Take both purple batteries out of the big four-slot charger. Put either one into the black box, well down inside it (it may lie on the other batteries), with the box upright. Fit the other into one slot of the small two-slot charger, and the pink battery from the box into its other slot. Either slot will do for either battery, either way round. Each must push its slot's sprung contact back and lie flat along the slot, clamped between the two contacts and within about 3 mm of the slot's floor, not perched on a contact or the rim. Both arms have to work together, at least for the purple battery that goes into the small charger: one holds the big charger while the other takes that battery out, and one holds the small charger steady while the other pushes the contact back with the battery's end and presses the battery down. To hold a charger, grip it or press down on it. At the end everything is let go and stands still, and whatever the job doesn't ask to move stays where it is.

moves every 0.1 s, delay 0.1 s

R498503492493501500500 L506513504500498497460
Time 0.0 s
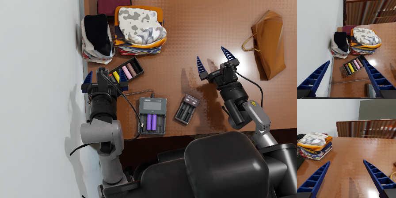C583 R566820333463528589592502538102e625777215 L463795309495561579600500506102e476788200

R497506484486502500500 L511526508500496494460
R492503480484501500500 L516535507499495491460e504500491
R491503480484502500500 L515534507499495490460e497499491
R492503480484502499500 L513533506498495491464
R492503481484501499500 L512530505499494490479
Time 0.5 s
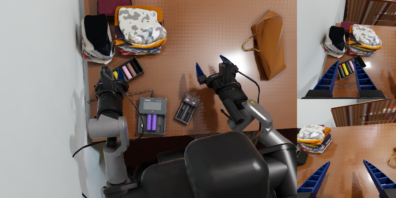C583 R565824325468550580594512531102e634773222 L469808313497561579598488514036e478789198

R493502482484501500500 L513526505499494489493e500500497
R493502482484502500500 L511526504499494489500e493499498
R494502482484502500500 L510523504499495491500
R493502483485502500500 L510522504499494490500
R496500491492501500500 L507513502499496494500e492499499
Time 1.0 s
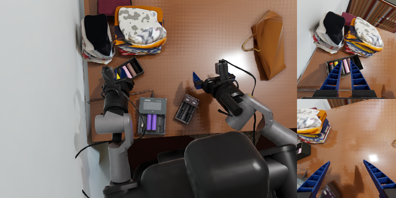C583 R562827314471573562596520522102e636771232 L474820316500562578592470524023e480789197

R497500493493501500500 L504511501499497495500e484498498
R498503489490502500500 L504511502500498495500
R497501491491502500500 L506512502500497494500
R497499496495501500500 L504507501500497496500
R497499496496501500500 L503506500500498496500e483498500
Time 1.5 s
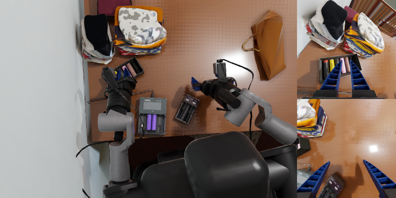C583 R561829309472582550596522516102e635771237 L477826317502562578587460530023e478789197

R498500495495501500500 L502507501500498496500e478497500
R497500495495501500500 L502507501499499498500
R498500496495501500500 L504505501500499498500
R498501495495501500500 L503505501500498497500e492499501
R499501496495501500500 L503507501500498497500e490498501
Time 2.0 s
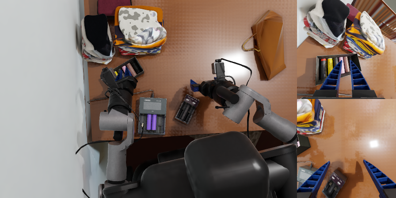C583 R560829306473586543596524513102e633772240 L478828317503562578583455533023e474788197

R499501497496501500500 L501505501
hold
hold
hold
hold
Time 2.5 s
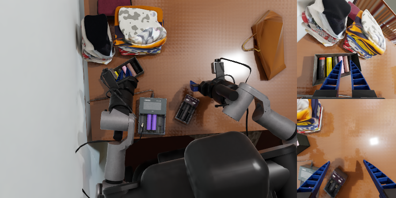C583 R560829305474588539596524511102e632772242 L479830318503562578582453534023e472788198

L500502501497500501500
L500505501494500502500
L500505502494500503500
L501505502494500503500e489498515
L502505502494500503500e486497515
L500504503494500504500
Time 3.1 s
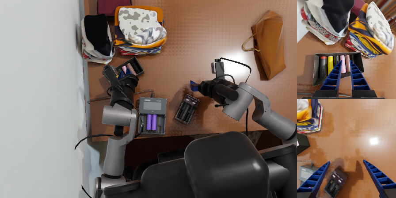C583 R560829305474588539597524511102e632772242 L479833318500570572583460539023e470787203

L501505502494500503500
L501505502494500503500
L501506502494500503500e491496517
L502504503495500503500e489495517
L500504502494501504500
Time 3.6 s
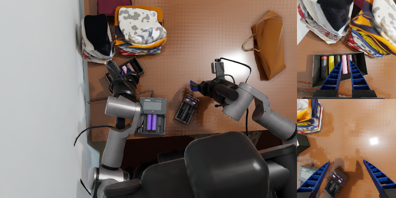C583 R560829305474588539597524511102e632772242 L478836319495577564585470543023e468786211

L501505502494501503500
L501506502494500503500
L502506502493500503500
L502505502494500503500e493493519
L502504503496501502500e490493515
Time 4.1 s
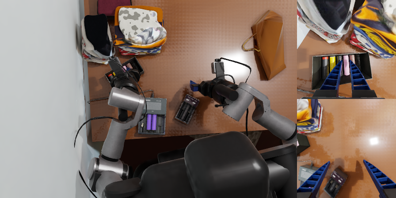C583 R560829305474588539597524511102e632772242 L478839319490583554586480546023e467784219

L500505502497501502500
L500506501497500502500
L501506500497500502500
L502504501
L502504501e495497505
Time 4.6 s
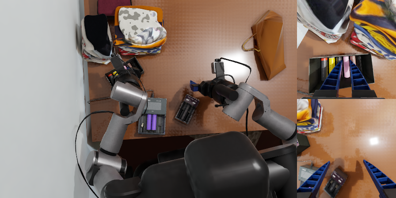C583 R560829305474588539597524511102e632772242 L478841320487586550587486547023e466782224

L502506501499500501500e495496505
L500506501
L500506501499500502500
L501504500
L503502499
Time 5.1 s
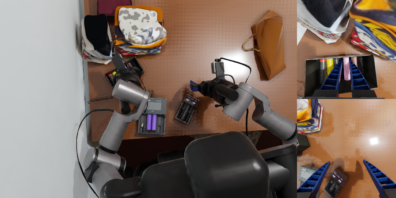C583 R560829305474588539597524511102e632772242 L478844320485586549588488547023e465781226

L502500499
hold
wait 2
R499501494496500505460 L501500500500500499477
R498501488491501509460 L501500500500500499477
R502502488489502509460 L499492500503500498483
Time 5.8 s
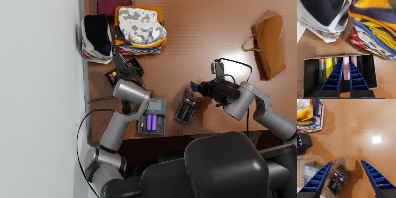C583 R558829302469588535595530509080e633771241 L478844320485586549588488547018e465782225

R501502489489501510460 L498483500505500496483
R501502489490501510460 L505475505509501492483
R502502489490502509460 L513471510513501488490
R501502488489501509473 L516471510515503487490
R501503489489501510490 L514472508515504488490e505508474
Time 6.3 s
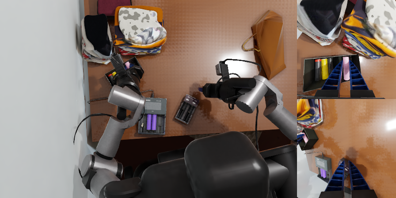C583 R557830295453586517588548500006e638769239 L483833323498579562586469541018e462783219

R501503491490501508500 L519484495512507494490e511510469
R502503491491502507500 L527494484509509497490
R501502492493501506500 L529501479507510499490
R501503492494501506500 L527501479507509500490
R499504492493501506500 L527503477506509501490e508503471
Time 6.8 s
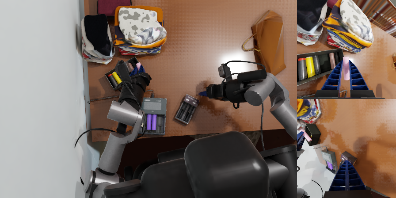C583 R556830290441580504580560491000e639768238 L495827319515565575587456521018e464786205

R499505491493501506500 L529503476506510501490e510502472
R500503494495501504500 L520502484504506500490
R500508494496501503500 L520502484504507501490
R497512492495500504500 L526501482505509501490
R497515490494501505500 L530504476504511501490
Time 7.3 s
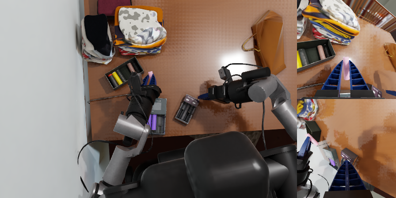C583 R555833286434575497574565484000e638768236 L508827310525558578590456504018e467786194

R498510493496501503500 L519502484503507501490e510500484
R499507497 L518502484502507502490e512501485
R499506499 L524501480502509501490
R500507499 L529502476501512502490
R500505500 L519502483500508502490
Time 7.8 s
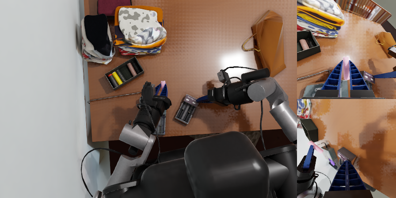C583 R554837284431572494572567480000e637770235 L520828300536555575590459486018e469785187

R500504500 L519501484500508502490e507500492
R500504500 L523502479500511503490e507500491
R501504500 L528501475498511502490
R502504499 L517500485499507501490
R502505499 L517501485499508502490
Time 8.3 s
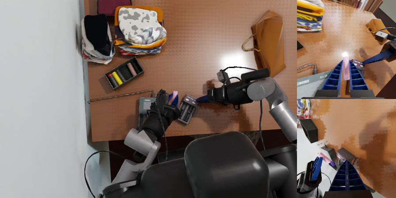C583 R554838284430572494571567480000e636771235 L532829290546557568588463472018e469785184

R502505499 L521502480499511504490
R503506499 L526501478499512503490e503501499
R503506499 L516500487499508502490e506501497
R503506499 L513500489499505501490
R504506499 L513500489500506501490
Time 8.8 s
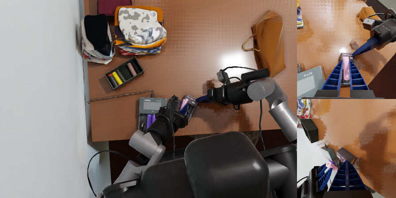C583 R554838284430571494571568481000e636771235 L541830282553561559585466458018e469785185

R504505499 L514501488499506501490
R504505499 L510500491500505501490
R504505499 L508499494500504501490
R504505499 L506500495500503501490
R503505499 L505500496500503501490e505501498
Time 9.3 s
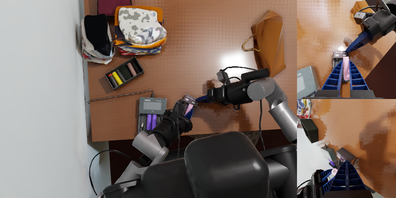C583 R554838284430571494571568481000e636771235 L546830277557562554581467452018e469785185

R503505499 L505500496
R504506499 L505499497500501500490
R504506499 L504500496500502500490
R504505499 L504500496
R504505499 L502500498
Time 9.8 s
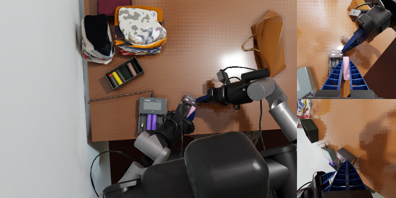C583 R554838284430571494571568480000e636771235 L549830275558563552580468449018e471785184

R504505499
R504505499
R504505499
R503505499
R503505499
R504505499
R504505499
R504505499 L501499511505498496490
R504505499 L501498522511494491490
R504505499 L500504523513493490490
R504505499 L500509519513493490490
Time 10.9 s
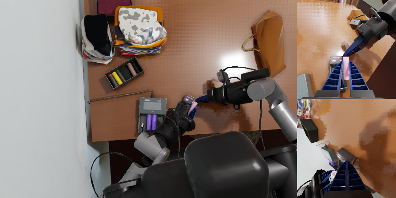C583 R554838284430571494571568480000e636771235 L550829281560551561579467449018e471785184

R504505499 L500513509507496494490
R503505499 L500515501
R504505499 L499510497501501500490
R504505499 L497508494
R504506499 L496507491496504503490
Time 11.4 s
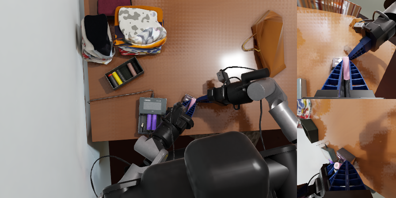C583 R554838284430571494571568480000e636771235 L549834283561540568579466449018e470785185

R504505499 L497508489492506505490
R504505499 L496506489490506507490
R504505499 L496506488490506509490e499500504
R504505499 L497504493494504506490
R504505499 L497504495493502505490
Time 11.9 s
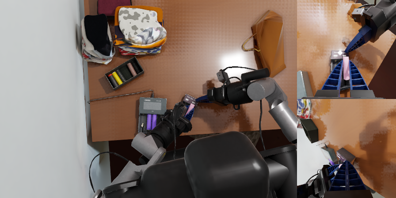C583 R554838284430571494571568480000e636771235 L548837278562555556578467446018e467785187

R504505499 L496505494491501507490
R504505499 L497504495494500506490
R504505499 L498505499493499507490
R504505499 L499507500490499509490
R504505499 L500505501493500507490
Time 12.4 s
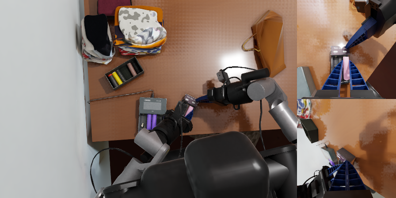C583 R554838284430571494571568480000e636771235 L547839276555569547581470450018e471786189

R504505499 L500504501494500505490
R504505499 L500506501492500505490
R504505499 L501506502491500505490
R504505499 L500504501495500503490e497501517
R504505499 Le493499509
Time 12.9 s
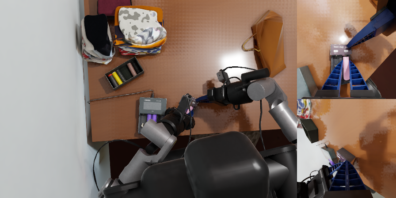C583 R554838284430571494571568480000e636771235 L547841276548579538584471454018e476788196

R504505499 L499502499
R504505499
R504505499
R504505499
R504505499
R504505499
R504505499
R504505499
R504505499 L500500499500499500514
R504505499 L500500499500500500507
R504505499 L500500499500500500505
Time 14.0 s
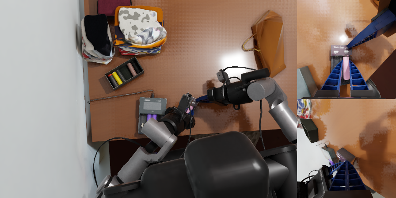C583 R554838284430571494571568480000e636771235 L547841276548579537584471454022e474788198

R504505499
R504505499
R504505499
R504506499 L499491502
R504505499 L497483503
R504505499 L497486500501500500481
R504505499 L498493496501500500481e486497504
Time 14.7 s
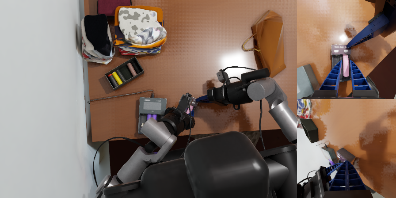C583 R554838284430571494571568480000e636771235 L546838276548580537584471454020e474788199

R504505499 L499499494500500500491e485497505
R504505499 L500501499
R504505499 L501503501
R504505499 L501505501
R504505499 L501504500
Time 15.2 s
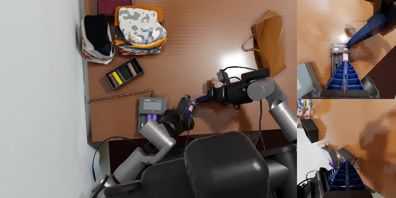C583 R554838284430571494571568480000e636771235 L546839274548580537584471454003e470787200

R504505499 L500504500e492498505
R504505499 L499505499e491498505
R504505499 L498505498
R504505499 L498505498
R504505499 L498505498
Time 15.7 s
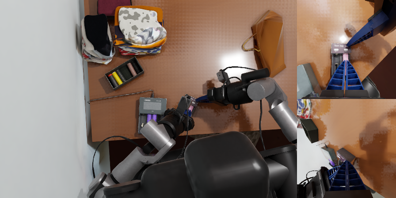C583 R554838284430571494571568480000e636771236 L546839275548579538584471454003e468787201

R504505499 L498504498
R504505499 L498504498
R504505499 L498504498
R504505499 L498504498
R504505499 L498504498
R504505499 L498504498
R502496499 L499496499
R500487500 L500487500
R486482498 L490482500502494499520
R474482497 L481480501506487497520
R479488496 L483492496503491499512
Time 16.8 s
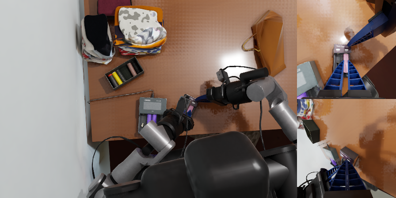C583 R551834284431573495572566479000e636770236 L543835275546578542586472459016e467786198

R477495495 L484497496503492498500
R470500494 L477498499505488498500
R467497492 L476501495504488499500
R469497494 L474500495504490499500
R468498495 L467499495505491498500
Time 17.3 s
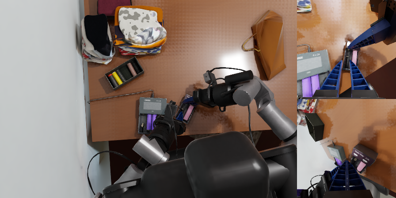C583 R538832282431573494572566479000e630774239 L533833273539573556592472473022e466783182

R466497494 L463500495505491499500e510484455
R467498494 L464501492503492500500e512484460
R467499493 L465501489501492499500
R467499493 L463501488501494501500
R479499495 L476500493500496501500e505490482
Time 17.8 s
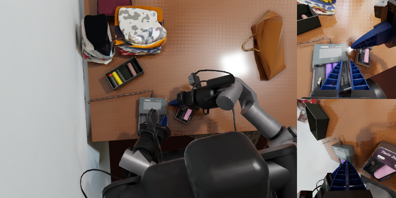C583 R523831280431572494572567480000e621779241 L516833269532569565595472484022e467776165

R485504496 L482500490497496501500e514493484
R488509497 L482499488495495500500
R486509496 L481501487495496501500
R489507497 L485500490497497501500e510493488
R491505498 L488500491498498500500e515495489
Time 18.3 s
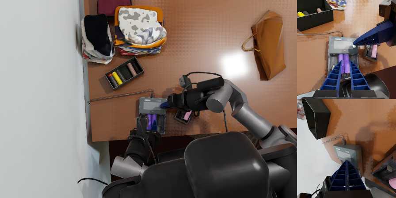C583 R515834278431572494572567480000e615781242 L506834263526574562596473491022e468771158

R493504498 L490499494498497500500
R495503499 L492499497
R497505499 L497499500
R499506500
R500507499 Le513502498
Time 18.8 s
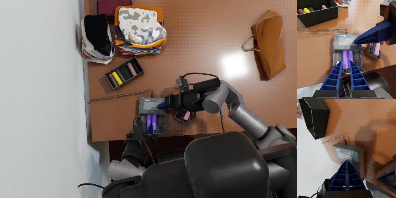C583 R513836278431572494572567480000e613781242 L503834261524575561596473494022e472769155

R500504499 Le516502498
R500504499
R501505499
R501505499
R502505499 Le512502499
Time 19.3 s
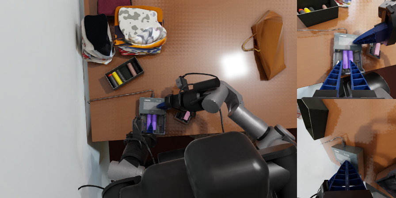C583 R512837278431572494571567480000e613782241 L503834261524575561596473494022e475769154

R503505498 Le512502499
R503505498
R503505498
R503505498
R503505498
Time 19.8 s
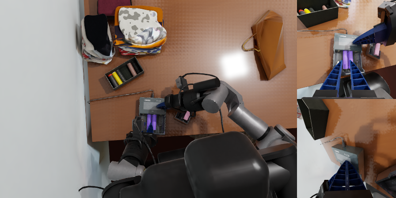C583 R512838278430571494571568480000e613782241 L503834261524575561596473494022e477770154

R503505498
R503505498
R503505498
R503505498
R503505498 L500502501499500498500
R503505498 L500504502499500497500
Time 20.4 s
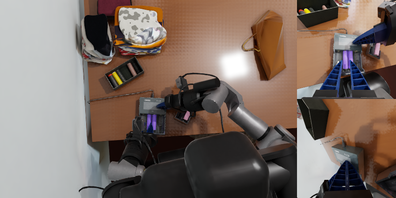C583 R512838278430571494571568480000e613782241 L503834261525575561596473494022e477770154

R503505498 L498505503500500497500
R503505498 L498506503500500497500
R503505498 L498506502
R503505498 L499505503500500498500
R503505498 L500505503
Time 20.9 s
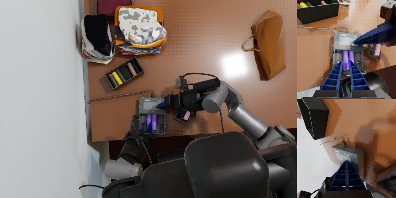C583 R512838278430571494571568480000e613782241 L503837262529574560594468495022e474771156

R503505498 L499505503501500498500
R503505498 L500505502
R503505498 L499505501500501499500
R503505498 L501504502
R503505498 L501504503e504503503
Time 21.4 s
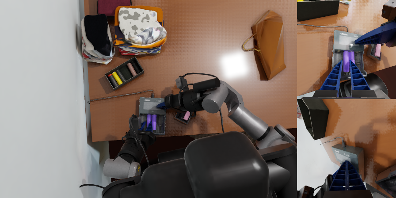C583 R512838278430571494571568480000e613782241 L503839262531573560593464495022e473771157

R503505498 L502505502e506503502
R503505498 L502503502
R503505498 L500500500
R503505498 L500500500
R503505498
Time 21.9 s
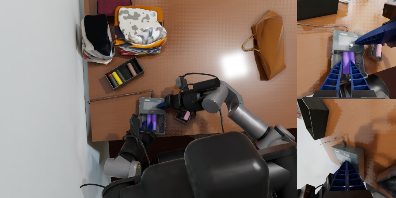C583 R512838278430571494571568480000e613782241 L503841263532573561593464495022e474772158

R503505498
R503505498 L500501500500500500495
R503505498 L501502500500500500495
R503505498 L501502500
R503505498 L501502500
R503505498 L501502500500500500481
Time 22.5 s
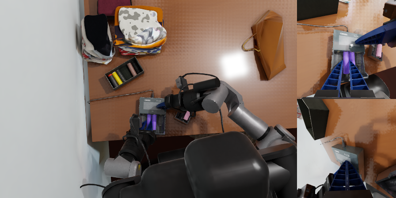C583 R512838278430571494571568480000e613782241 L503841263531573561593464495019e474772158

R503505498 L501502500500500500481
R503505498 L501502499500500500483
R503505498 L501502499499500500483
R503505498 L501502499499500500483
R503505498 L501502499
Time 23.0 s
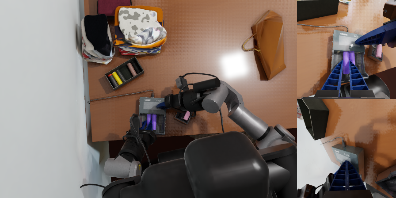C583 R512838278430571495571568480000e613782241 L503841264531573561593465495018e474772158

R503505498 L501502499
R503505498 L501502499
R503505498 L501502499
R503505498 L501502499
R503505498 L501502499
R503505498 L501502499
R503505498 L501502499
R503505498 L501498499
R503505498 L500494499
R503505498 L500488500
R503505498 L500484500
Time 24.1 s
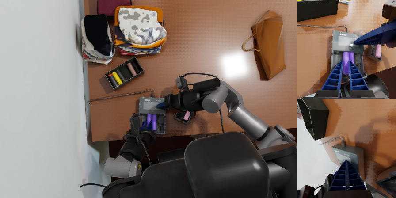C583 R512838278430571495571568480000e613782241 L504839263531573560593465495018e474773158

R504505498 L494474512504500501490
R504505498 L489467524506500502490
R503505498 L487475534511500505490
R503505498 L488486537515500506490
R504505498 L492496526510500504490
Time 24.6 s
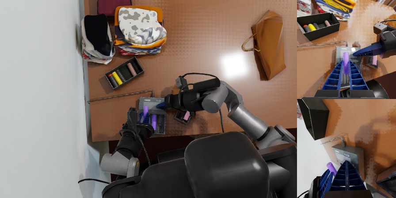C583 R512838278430571495571568480000e613782241 L499828273528567569595470491018e473774161

R504505498 L493496526509500504490
R503505498 L490495532511500505490
R503505498 L490496532511499505490
R504505498 L490497532508499504490
R504505498 L490497534505499503490
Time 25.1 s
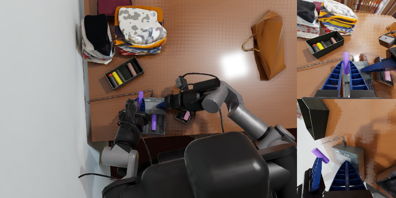C583 R512838278430571495571568480000e613782241 L495826288522556580597480487018e473779168

R503505498 L488495537505498503490
R503505498 L488496536503498502490
R504505498 L488498536500497501490
R504505498 L489497534500497501490
R503505498 L494496523
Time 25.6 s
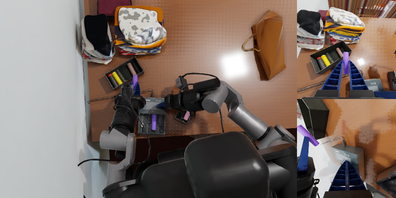C583 R512838278430571495571568480000e613782241 L489826305517554582598484490018e473785181

R503505498 L494498518499499501490
R504505498 L494500517e491502519
R504505498 L494497518500498500490e490501519
R503505498 L495499514
R503505498 L498499511
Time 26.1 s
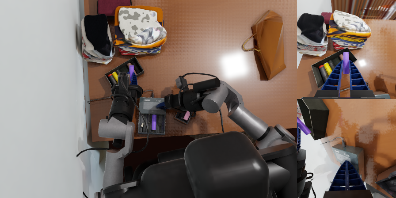C583 R512838278430571495571568480000e613782241 L485826314514555582599485494018e471787191

R504505498 L498499509499500500490
R504505498 L497499507
R503505498 L497498507
R503505498 L498499506500499500490
R504505498 L497499507
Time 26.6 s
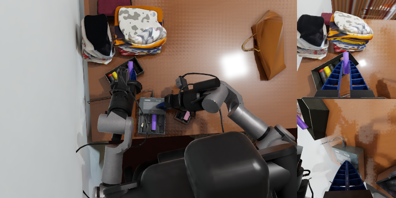C583 R512838278430571495571568480000e613782241 L484826317514556581599485494018e470787195

R504505498 L499499506e492498508
R503505498 L499499504e491498505
R503505498
R504505498
R504505498
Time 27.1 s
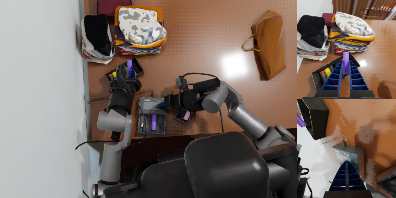C583 R512838278430571495571568480000e613782241 L484825319513556582599485495018e468787197

R503505498
R503505498
R504505498
R504505498
R503505498 L500507500
R503505498 L500514499
R504505498 L500516498
R504505498 L501511499
R503505498 L501509499
R503505498 L501508500
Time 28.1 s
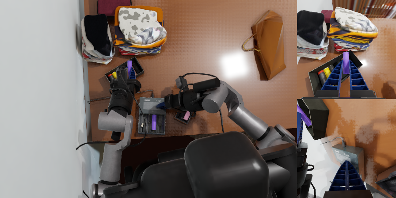C583 R512838278430571495571568480000e613782241 L483831319513556582599485495018e468787197

R504505498 L501508500
R504505498 L502507500
R503505498 L502506500
R503505498 L501506500
R504505498 L501505500
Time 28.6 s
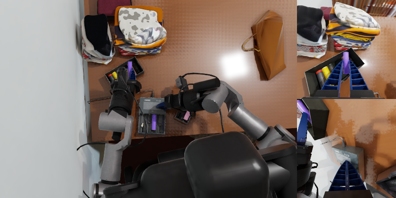C583 R512838278430571495571568480000e613782241 L483834319513556582599485495018e469787197

R504505498 L501502500
R503505498
R503505498
R504505498
R504505498
R503505498
R503505498
R504505498
R504505498 L501500500499500500514
R503505498 L501500500499500500508
R503505498 L500499501500500500505
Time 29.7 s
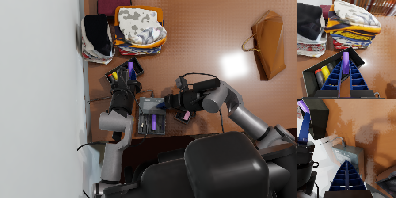C583 R512838278430571495571568480000e613782241 L484835319513557581599485495022e469787197

R504505498
R504505498
R503505498
R503505498
R504505498 L499486500
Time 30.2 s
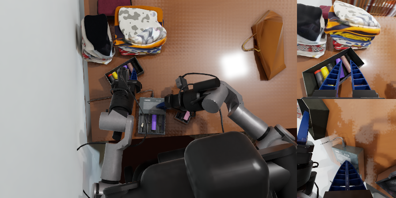C583 R512838278430571495571568480000e613782241 L484835319513557581599485495025e469787197

R504505498 L499471500
R503505498 L503474487500499500500
R503505498 L507488471499499499500
R504505498 L509498468497499498500
R504505498 L511502469496499497500
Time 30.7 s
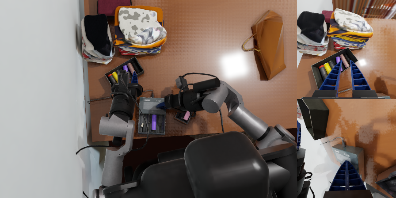C583 R512838278430571495571568480000e613782241 L485826313513558581599484496025e470786191

R503505498 L513504468495499496500
R503505498 L513507468494499496500
R504505498 L514506469493499496500
R504505498 L516505467492500497500
R503505498 L515504469493501497500
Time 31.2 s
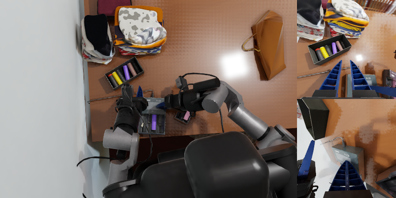C583 R512838278430571495571568480000e613782241 L491828297515565574598478500025e473785180

R503505498 L516503470492502498500e498494486
R504505498 L518504467490504500500
R504505498 L517502471491504500500
R503505498 L517502471490505500500
R503505498 L517502471490506501500
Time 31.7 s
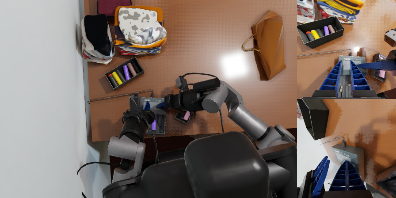C583 R512838278430571495571568480000e613782241 L500830282520576562597476499025e474783175

R504505498 L516502474492505501500
R504505498 L509501485495503501500e491498501
R503505498 L507503488e490496497
R503505498 L506504488
R504505498 L508506485498501500500
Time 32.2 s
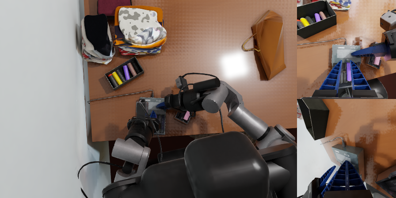C583 R512838278430571495571568480000e613782241 L505831272521582554597477495025e472782174

R504505498 L506505487
R503505498 L505503491
R503505498 L504502492
R504505498 L504502493
R504505498 L503502494
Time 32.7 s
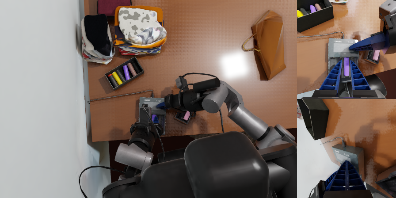C583 R512838278430571495571568480000e613782241 L507833268522583552597477495025e473780169

R503505498 L503503494499501500500
R503505498 L503502493
R504505498 L502502495
R504505498 L501501497
R503505498
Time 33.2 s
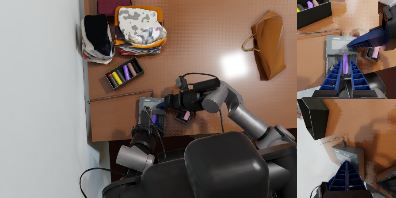C583 R512838278430571495571568480000e613782241 L508834265522583551597477495025e473779168

R503505498
R504505498
R504505498
R503505498
R503505498
R504505498
R504505498 L500505501
R503505498 L500511503
R503505498 L500509502
R504505498 L501507502
R504505498 L501507503
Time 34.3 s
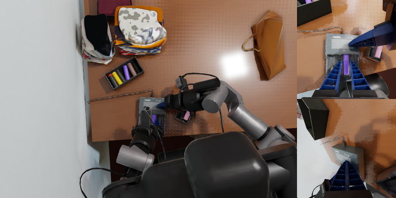C583 R512838278430571495571568480000e613782241 L508837265522583551597478495025e473779168

R503505498 L501507503
R503505498 L502505503
R504505498 L503505503
R504505498 L503505503
R503505498 L502503502
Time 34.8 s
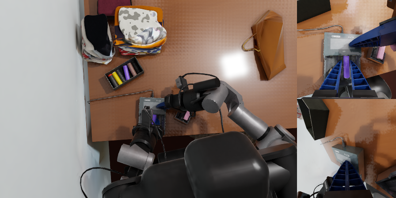C583 R512838278430571495571568480000e613782241 L509841266522583551597478495025e474780169

R503505498 L501503502
R504505498 L501503501
R504505498 L501502501
R503505498
R503505498
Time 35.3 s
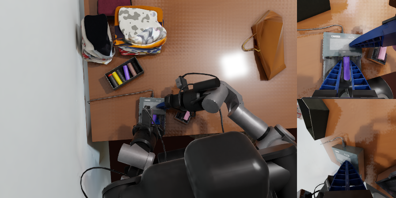C583 R512838278430571495571568480000e613782241 L509842267522583551597478495025e474780169

R504505498
R504505498
R503505498
R503505498
R504505498
R504505498 L502501500499500499475
R503505498 L502501500499500499475
R503505498 L502499498499500499483
R504505498 L501499498500500500483
R504505498 L501499499500500500483
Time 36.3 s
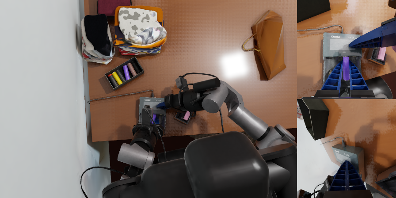C583 R512838278430571495571568480000e612782241 L509841267522583551597478494018e474780169

R503505498 L500497499
R503505498 L499494499
R504505498 L499488500
R504505498 L499484499
R502496499 L501478503503501497490
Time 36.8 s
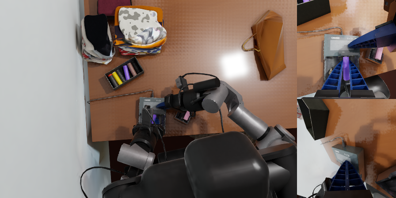C583 R512838278430571495571568480000e613781241 L509838267522583551597478494018e474780169

R500487500 L503474506506502493490
R513484504 L514482509508504494490
R527486508 L525491511508507496490
R534492507 L530496509506507496490
R534496506 L527496510506507497490e509505506
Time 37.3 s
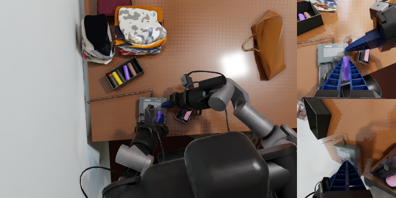C583 R519832279431572494571567480000e617780242 L516830270533575557594471484018e471779169

R536499506 L527497510506508497490e509506507
R539501506 L528497510506508497490
R525501504 L517498507504505498490
R525502504 L517499506503506499490
R531500504 L520499507504509500490
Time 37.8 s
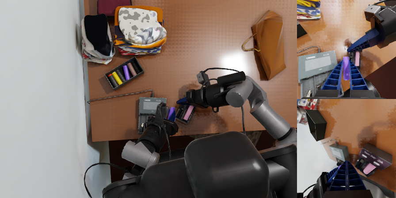C583 R533831282431572494571567480000e628775239 L528829274543568559590469470018e473781172

R539503506 L524498508505510499490
R527503504 L515499505503506499490
R521507503 L513500504503505500490e502504508
R519510502 L514500505503506501490e502504510
R520512502 L516499505502506500490
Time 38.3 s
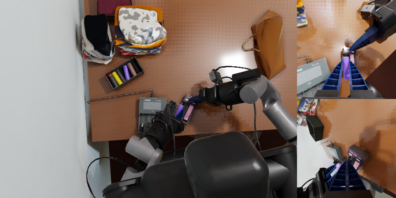C583 R546832283431572494571567481000e634772237 L537829276551565557585471457018e472783178

R516509502 L513499505502506500490
R513507502 L510499503502505500490
R510506502 L507499503502503500490
R506506501 L503500501
R503507501
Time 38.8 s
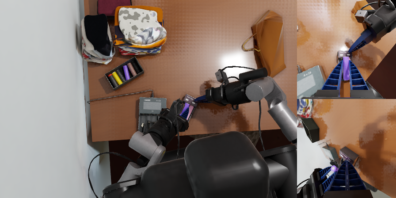C583 R552836284431572494572567480000e636771236 L542829278555563555582473449018e471785182

R501507500
R500504500
R500504500
R501505500
R502505500
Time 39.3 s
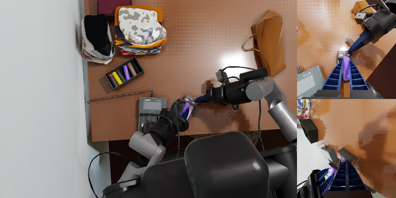C583 R553838285431572494571567480000e635771236 L542829278555563555582473449018e471785183

R503506499
R503506499
R503505499
R503505499
R503505499
R503505499
R503505499
R503505499
R503505499
R503505499 L503501510507499498490
R503505499 L506502519514498497490
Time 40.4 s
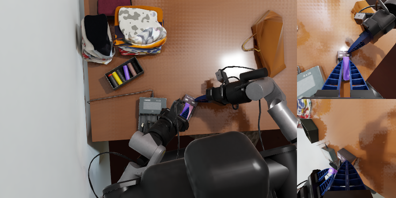C583 R553838285430571494571568481000e635771236 L542828279555561557582474449018e471785183

R503505499 L506508518515498495490
R503505499 L507509517515499493490
R503505499 L502513508508500497490
R503505499 L500515501
R503505499 L499511496
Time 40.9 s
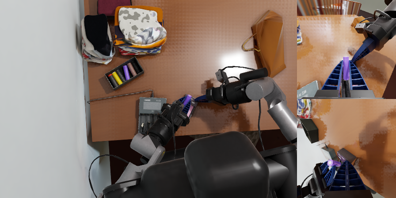C583 R553838285430571494571568481000e635771236 L544832287558543569581479445018e470785184

R503505499 L497509493501500499490
R503505499 L496507490497500501490
R503505499 L495508488492500504490
R503505499 L494506488489500506490
R503505499 L494506488488500506490
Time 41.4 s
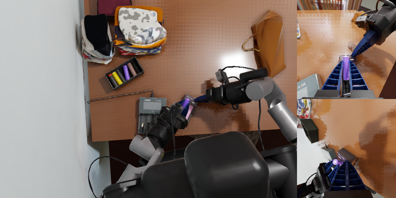C583 R553838285430571494571568481000e635771236 L543835283557549566581479446018e470784183

R503505499 L496504493493499503490
R503505499 L497504494493499503490e513502496
R503505499 L496506492490499505490e514503499
R503505499 L497504494492499504490
R503505499 L499505498491500504490
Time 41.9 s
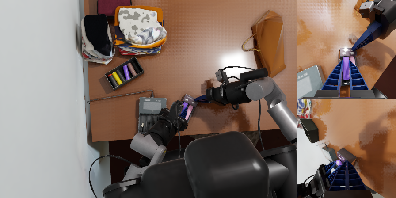C583 R553838285430571494571568481000e635771236 L541837279552563557583477450018e475785182

R503505499 L499507500488500505490
R504505499 L499503502492500504490
R504505499 L500503502493500504490
R503505499 L500506501491500505490e496504524
R503505499 L500506501492500505490e491503528
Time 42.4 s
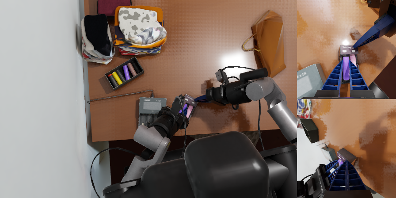C583 R553838285430571494571568480000e635771236 L541840279547575546585475454018e478787188

R504505499 L500504500496501503490
R504505499 L499503499
R503505499 L499502499
R503505499 L499502499
R504505499 L499502499
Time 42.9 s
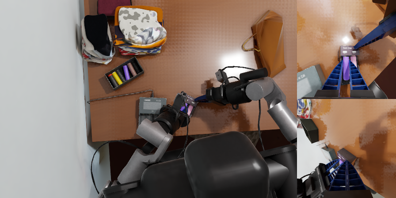C583 R553838285430571494571568480000e635771236 L541841279545579542586476455018e476788195

R504505499 L499502499
R503505499 L499502499
R503505499
R504505499
R504505499
R503505499 L499500499500500501514
R503505499 L500500499500500500507
R504505499 L500500500500500500505
R504505499
R504505499
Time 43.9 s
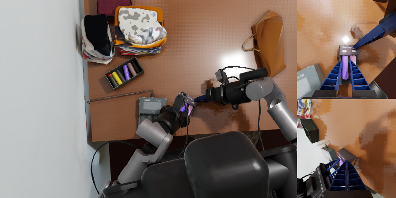C583 R553838285430571494571568480000e635771236 L541841279545579542586475455024e476788195

R504505499
R504505499 L498492502
R504505499 L496483503
R504505499 L498484500501500499482
R504505499 L500491495502500499482e482497503
R504505499 L501498494501500499491e481497504
R504505499 L502501498
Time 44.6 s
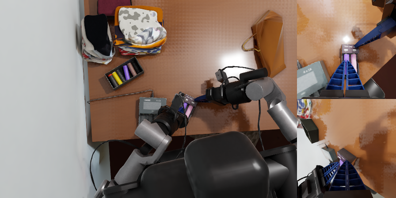C583 R553838285430571494571568480000e635771236 L538838278543580542587476456004e472788195

R504505499 L504502500
R504505499 L503504499
R504505499 L504503499e494499505
R504505499 L503504498e492498505
R504505499 L502504498
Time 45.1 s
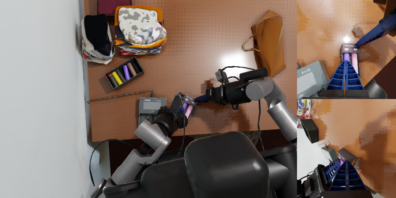C583 R553838285430571494571568480000e635771236 L539839278544579543586476456003e469787196

R504505499 L501504497
R504505499 L501504496
R504505499 L501503496
R504505499 L501503496
R504505499 L501503495
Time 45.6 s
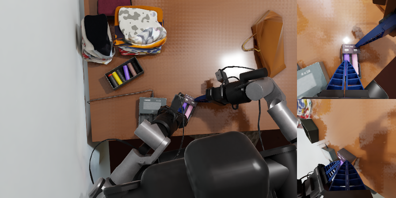C583 R553838285430571494571568480000e635771236 L539840279544578544586476455003e468787197

R504505499 L501503495
R504505499 L501503496
R504505499 L501503496
R504505499 L501503496
R502496499 L501495498
R500487500 L500487500
R510475498501499500540 L509469509503499497540
R522468497501499500540 L518454517509497495540
R526477496500500499540 L517467512507498496540
R520487497501500499540 L510488502502500497540e496499506
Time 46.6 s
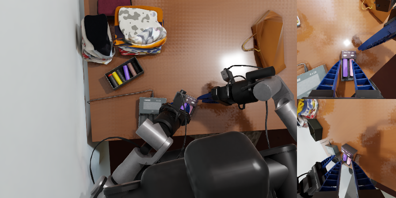C583 R557828284430572494571567480036e640767235 L541829282544576548587477456041e470787198

R515493496500500500533 L503498499500500499528e491498507
R512494497500500500519 L502498500501501500513
R510495498500500499505 L504497499
R508496498 L504497499
R506497498 L503498499
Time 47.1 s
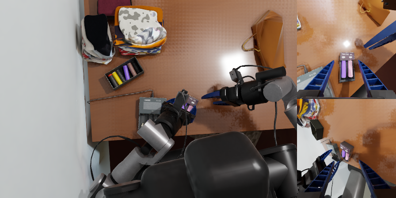C583 R564824283431572494571567480075e644763232 L542827282545575549587477456074e468787200

R506497498 L502499500e493498505
R506497498 Le492498506
R506497498
R505498498
R503499499
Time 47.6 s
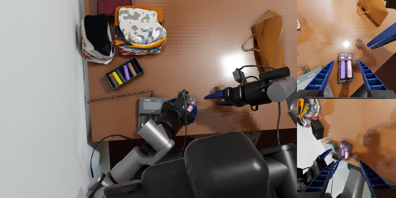C583 R566823282431572494571567480075e646762231 L542827282545574549587476456074e467787201

hold
hold
hold
hold
hold
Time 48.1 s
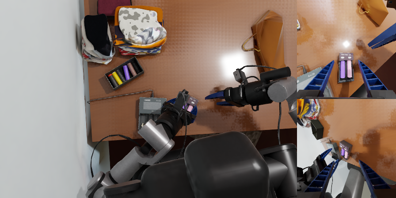C583 R567822282431572494571567480075e646761231 L542827282545574549587476456074e467787202

hold
hold
hold
hold
hold
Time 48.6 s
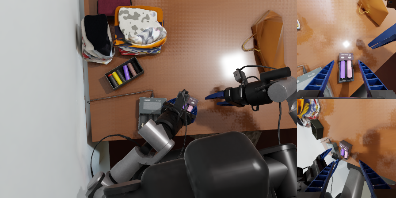C583 R567822282431572494572567480075e646761231 L542827282545574549587476456074e467786202

hold
hold
hold
hold
hold
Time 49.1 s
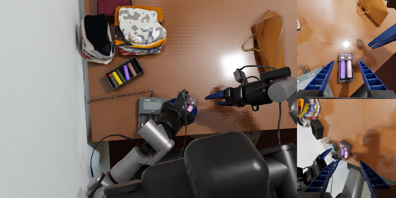C583 R567822282431572494572567480075e646761231 L542827282545574549587476456074e467786202

done
